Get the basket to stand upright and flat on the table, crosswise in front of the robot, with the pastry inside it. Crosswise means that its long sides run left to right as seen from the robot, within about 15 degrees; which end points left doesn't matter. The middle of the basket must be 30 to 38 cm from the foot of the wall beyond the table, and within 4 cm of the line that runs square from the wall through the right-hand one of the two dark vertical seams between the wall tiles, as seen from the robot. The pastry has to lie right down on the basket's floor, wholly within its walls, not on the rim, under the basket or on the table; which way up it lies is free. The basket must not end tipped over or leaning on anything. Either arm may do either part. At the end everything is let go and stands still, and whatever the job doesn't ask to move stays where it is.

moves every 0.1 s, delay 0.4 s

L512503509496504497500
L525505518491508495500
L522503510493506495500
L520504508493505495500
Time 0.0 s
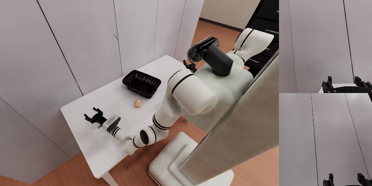C547 R596647481462466586589511544058e633623400 L421663361417494556555513582057e513621304

L526506514490507494500
L523504512493506495500
L522504509493506495500e505493480
L528507513490508494500e505492480
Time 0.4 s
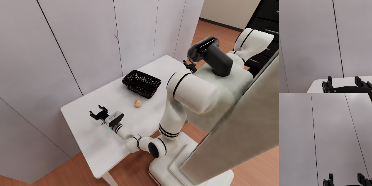C547 R596647481462466586589511544058e633623400 L429665368423505563563517576057e520621293

L523504511493507495500
L522504509493506496500
L529506512490507494500
L525503511493506495500
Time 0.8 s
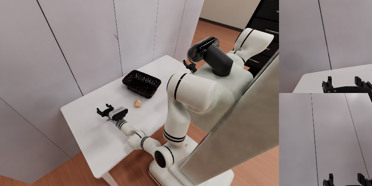C547 R596647481462466586589511544058e633623400 L439667374430519569572521566057e525619285

L525503510493507495500
L531507510490508494500
L526504509493507496500
L527504509493506495500
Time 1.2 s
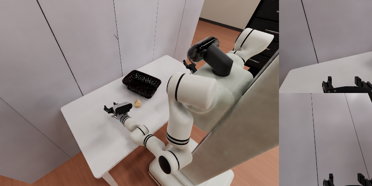C547 R596647481462466586589511544058e633623400 L450669379439532573579522556057e528617280

L531506509491507494500
L527502510493507495500
L527504508492507496500
L532504509491508495500
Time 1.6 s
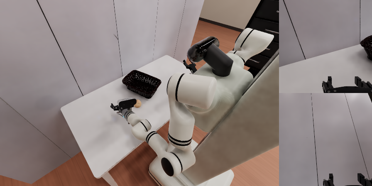C547 R596647481462466586589511544058e633623400 L461671383450544574586522545057e530616279

L529502510493507495500
L529502509493507496500
L531503509492507495500
L530502509493507495500
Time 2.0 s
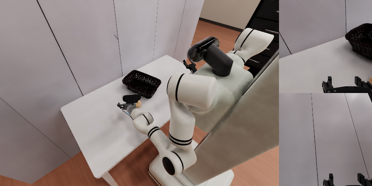C547 R596647481462466586589511544058e633623400 L473673386461557573592520534057e531617280

L516500506497504498500
L513501504497503498500
L515502503496503498500e488500502
L516500505497504498500e485500502
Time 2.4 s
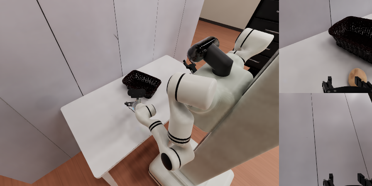C547 R596647481462466586589511544058e633623400 L485675390472567569596516523057e530619284

L511500502497504500500
L509500502498502499500
L508500503498502498500
L508500502498502499500e487499501
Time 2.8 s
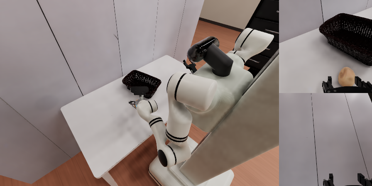C547 R596647481462466586589511544058e633623400 L491676391478571567598513518057e528619286

L507500502499502499500e486498500
L506501501498503500500
L504501501
L503500501
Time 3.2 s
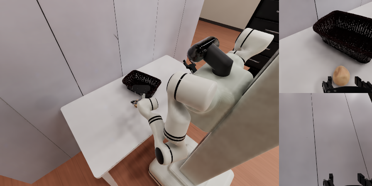C547 R596647481462466586589511544058e633623400 L495676392482574565598512514057e525620287

L502499501e495499499
Le494499499
hold
hold
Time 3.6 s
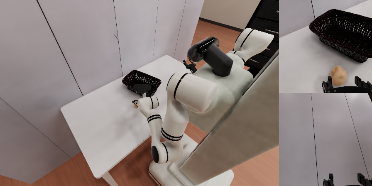C547 R596647481462466586589511544058e633623400 L497676392484575564599512512057e522619288

hold
hold
L498510508
L496521515
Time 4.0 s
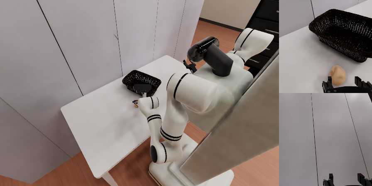C547 R596647481462466586589511544058e633623400 L498676392484576563599511512057e521619288

L497525517
L497520515
L497516512e488500511
L497514509e487499508
L497512506
L498510503
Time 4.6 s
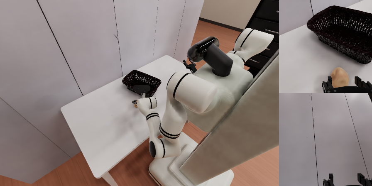C547 R596647481462466586589511544058e633623400 L496684398484575564599512511057e520621292

L499507503
L499507502
L499507502
L499508501e493499502
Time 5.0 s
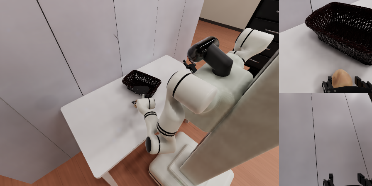C547 R596647481462466586589511544058e633623400 L495689401484575564599512511057e517621296

L499507502e492498503
L498505501
L499503500500500500494
L500501499500500500494
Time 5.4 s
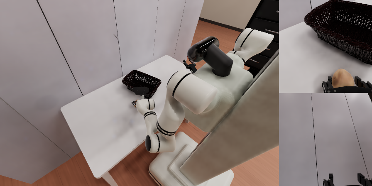C547 R596647481462466586589511544058e633623400 L495692402484575564599511512057e516621297

L500501499499500500488
L500501499499500500488
L500501499500500500488
L500501499500500500488
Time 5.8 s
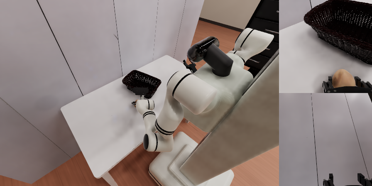C547 R596647481462466586589511544058e633623400 L495693403484575564599512511054e515621297

L500501498500500500494
L500501499500500500494
L500501499500500500494
L500500500500500500504
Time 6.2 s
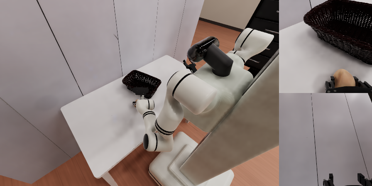C547 R596647481462466586589511544058e633623400 L495693403484575564599512511045e515621297

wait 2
L500477500
L500453500
L499440504
L500442505
L503446518e473494526
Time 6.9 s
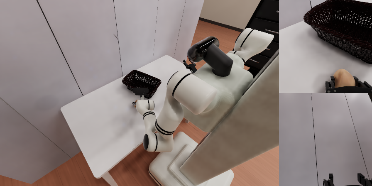C547 R596647481462466586589511544058e633623400 L495692402484576563599512511045e514620297

L505450529e468491542
L506465536
L507480538
L509489537
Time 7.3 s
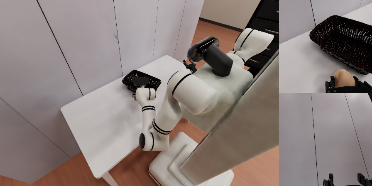C547 R596647481462466586589511544058e633623400 L495671403484576563599511512045e510619300

L506492524e482486526
L506496524e480484524
L502498531
L507497538
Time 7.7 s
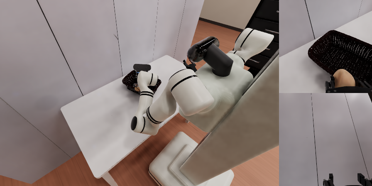C547 R596647481462466586589511544058e633623400 L497659417484576563599512512045e502616315

L507497526e493486524
L506502525e491484523
L503506531
L506507536
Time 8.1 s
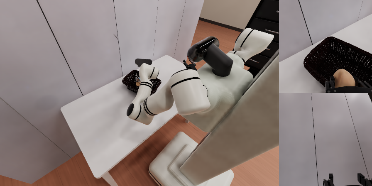C547 R596647481462466586589511544058e633623400 L499658428484576563599512512045e497611326

L508503523
L506513516e498489514
L504526516e499489514
L500530517
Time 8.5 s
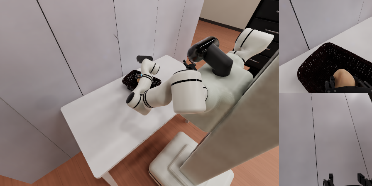C547 R596647481462466586589511544058e633623400 L501661439483576563599512512045e497607336

L501530511
L504530504
L503527501e503498506
L501522500e500494507
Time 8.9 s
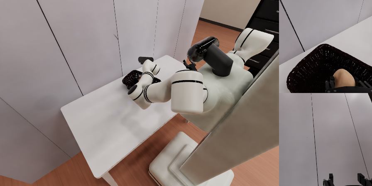C547 R596647481462466586589511544058e633623400 L503668446484575564599512512045e498604342

L498511503
L499510502
L502510501
L502509501e500495506
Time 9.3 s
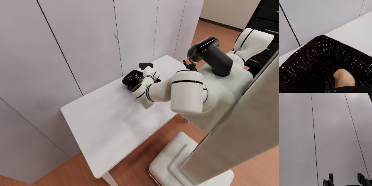C547 R596647481462466586589511544058e633623400 L504681448484576563599511512045e502604345

L502508501e499493507
L499504503
L500504502
L502506501
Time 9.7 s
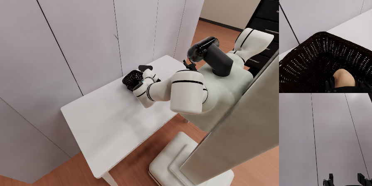C547 R596647481462466586589511544058e633623400 L503685448484575564599511512045e503604346

L502505502
L501502502e499495505
L502499502e498494505
L500497502
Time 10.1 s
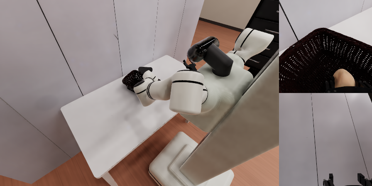C547 R596647481462466586589511544058e633623400 L503688448484575564599512512045e503603348

L500498501
L501499501
hold
hold
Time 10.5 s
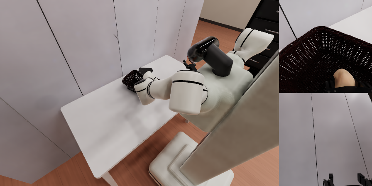C547 R596647481462466586589511544058e633623400 L503689448484575564599512511045e504602349

hold
hold
L501500501500500500514
L500500501500500500513
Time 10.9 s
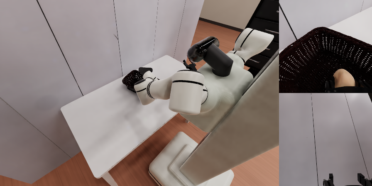C547 R596647481462466586589511544058e633623400 L503689448484575564599512511045e503602349

L501500500500500499509
hold
hold
hold
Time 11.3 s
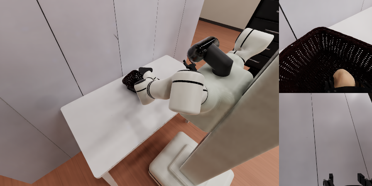C547 R596647481462466586589511544058e633623400 L503689448484575564599512511051e503602349

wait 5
L500489500
L500478499
L500462492
L501451485
L498452483500502502500
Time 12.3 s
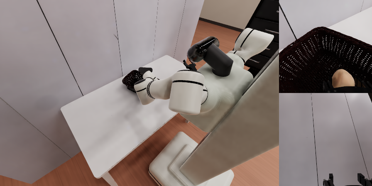C547 R596647481462466586589511544058e633623400 L504688448484575564599511511056e502601349

L495458483499504503500
L494475488498509506500
L495486495498515509500
L496492497498516509500
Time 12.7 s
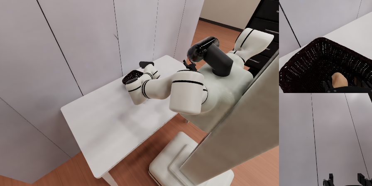C547 R596647481462466586589511544058e633623400 L505673444485575564599511510056e493597345

L496491499499516508500
L496491499499516508500
L496491498498516509500
L496491498498516509500
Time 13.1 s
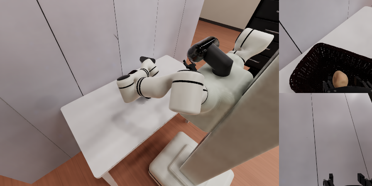C547 R596647481462466586589511544058e633623400 L504664439488576563598521493056e485589343

L496491499498516508500
L495492498498516508500
L494491499499516509500
L494492499499515509500
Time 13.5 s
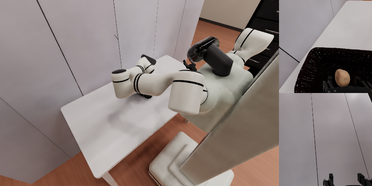C547 R596647481462466586589511544058e633623400 L503662438494577563590532469056e481581342

L495493499498515509500
L494493498498515508500
L494493499499516508500
L493495498498515508500
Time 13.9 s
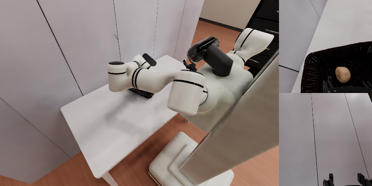C547 R596647481462466586589511544058e633623400 L502660436500579561574541447056e478572342

L494496498498515508500
L495496498498515508500
L494497497498515508500
L494499497498515509500
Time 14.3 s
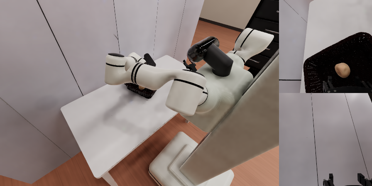C547 R596647481462466586589511544058e633623400 L500659434505582558553547429056e477565343

L493500497498514508500
L495501496498515508500
L494502494498515508500
L493505492497515508500
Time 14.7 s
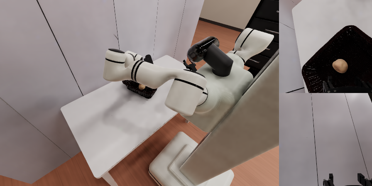C547 R596647481462466586589511544058e633623400 L498658432507584553527550418056e477562344

L492506492497515508500
L493508492497515508500
L493509492497515508500
L493510492497514507500
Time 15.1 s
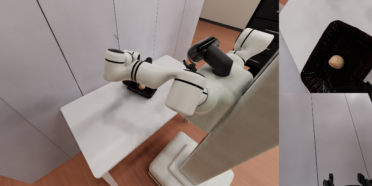C547 R596647481462466586589511544058e633623400 L496659430509587549500549413056e477562343

L494509493498512506500
L496508494498509504500
L497506496499507503500
L497505497499506503500
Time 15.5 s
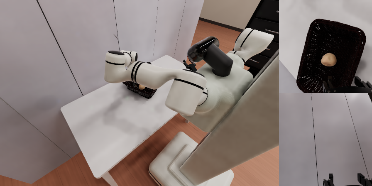C547 R596647481462466586589511544058e633623400 L493662426508590543473544414056e477564344

L497505496499506504500
L497506496499506504500
L497506496499506503500
L498504498499503502500
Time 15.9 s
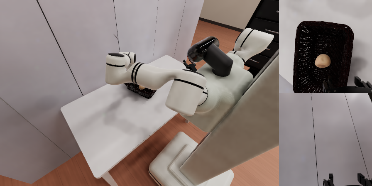C547 R596647481462466586589511544058e633623400 L491665424508591540458540418056e478566343

L499502499
hold
hold
hold
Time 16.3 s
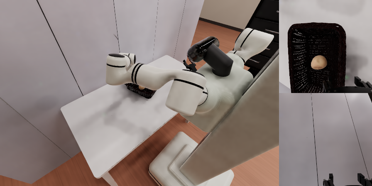C547 R596647481462466586589511544058e633623400 L489667423507592539450537422056e478567344

L503510503500500500496
L504519505500499500500
L505521504
L504516502500498499500
L502513503500499500490
L501511503500500500490
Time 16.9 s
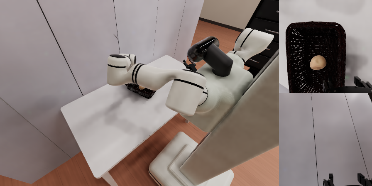C547 R596647481462466586589511544058e633623400 L490669423506592538450536421054e479568345

L501509503500500500493
L501507503
L502507504
L502507504
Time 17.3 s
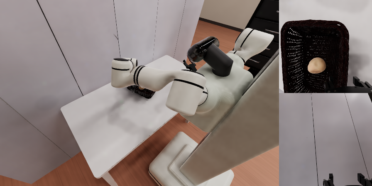C547 R596647481462466586589511544058e633623400 L491676425506592538451536421047e481573347

L502507503
L501504502
L501502501500499499460
L500500501500499499460
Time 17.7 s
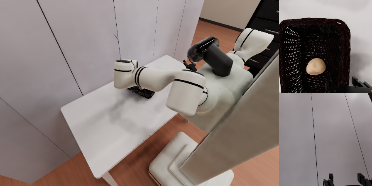C547 R596647481462466586589511544058e633623400 L491679426506592538450536421043e483576348

L500500500500500500470
L500500500500500500487
L500500500500500500486
L500500500500500500486
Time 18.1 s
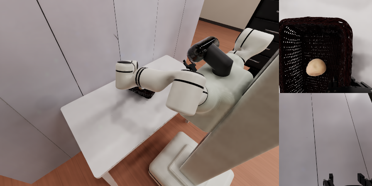C547 R596647481462466586589511544058e633623400 L491680426506592538451536421022e484577349

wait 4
L508493493500492500490
L516485485500484500490
L520484487501486501490
L516488492502487501490
L517493491501486501490
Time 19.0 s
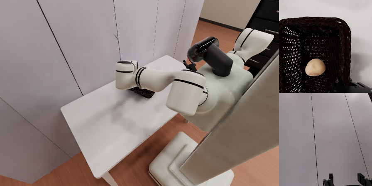C547 R596647481462466586589511544058e633623400 L491680426505592538454536419014e484576349

L518496489500485502490
L520497489500485502490
L521497489500485501490
L520498490501485501490
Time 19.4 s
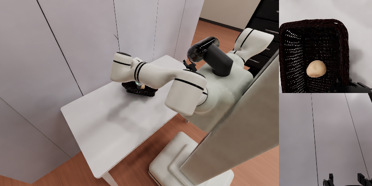C547 R596647481462466586589511544058e633623400 L498676419495592538479536409014e483569350

L520499491500485501490
L520499492500484500490
L520499493500484500490
L519501493500484501490
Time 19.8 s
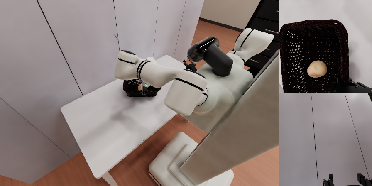C547 R596647481462466586589511544058e633623400 L505675414484592535503536407014e487569354

L519501494500484501490
L518502494500484501490
L517502494500483501490
L510501497500491501490
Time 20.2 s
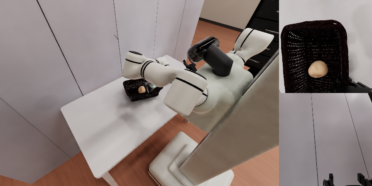C547 R596647481462466586589511544058e633623400 L512676410476592530528536411014e494573359

L509502497499491500490
L509503496500486500490
L509502497500490500490
L507503497499496501490
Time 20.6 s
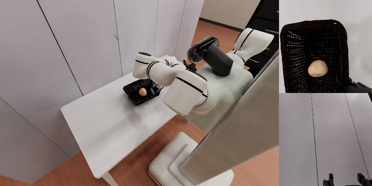C547 R596647481462466586589511544058e633623400 L519676408469592523548536420013e503577364

L505505498500497500490
L506506497500497500490
L506506497499497500490e509499504
L506506497499497500490e510498504
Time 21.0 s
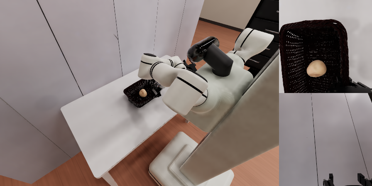C547 R596647481462466586589511544058e633623400 L522677407466592519559536428013e508579366

L505504499
L503502499
hold
hold
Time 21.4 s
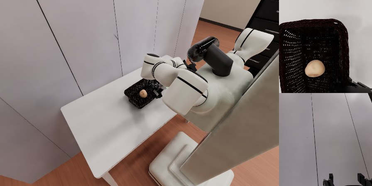C547 R596647481462466586589511544058e633623400 L524679406465592517562536431014e511580367

hold
L501500500500500500527
L501500500500500500527
L500500501500500500522
L500500501500500500505
hold
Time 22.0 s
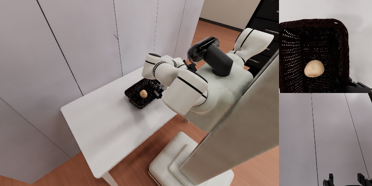C547 R596647481462466586589511544058e633623400 L524680405465592516563536431015e513580367

hold
hold
L507479496
L515459493
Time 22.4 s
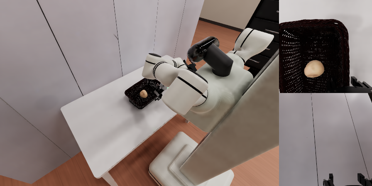C547 R596647481462466586589511544058e633623400 L525680406465592516563536431039e513579368

L512448496501501501518
L504446498501501501518
L499467501500501501511
L497489502
L498499499
hold
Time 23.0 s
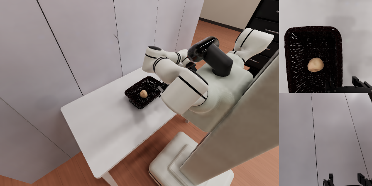C547 R596647481462466586589511544058e633623400 L530664403466593516563535431050e513572369

hold
hold
hold
hold
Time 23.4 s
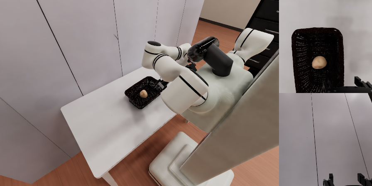C547 R596647481462466586589511544058e633623400 L530659403465592516562536431056e512568370

hold
hold
hold
hold
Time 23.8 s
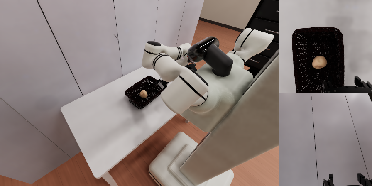C547 R596647481462466586589511544058e633623400 L529659403465592516562536431056e512568370

hold
hold
hold
hold
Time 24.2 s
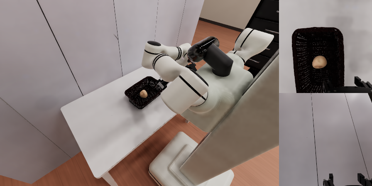C547 R596647481462466586589511544058e633623400 L529659403465592516562536431056e512568370

hold
hold
hold
hold
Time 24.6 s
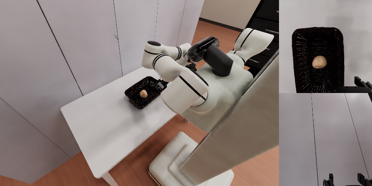C547 R596647481462466586589511544058e633623400 L529659403465592516562536431056e512568370

done
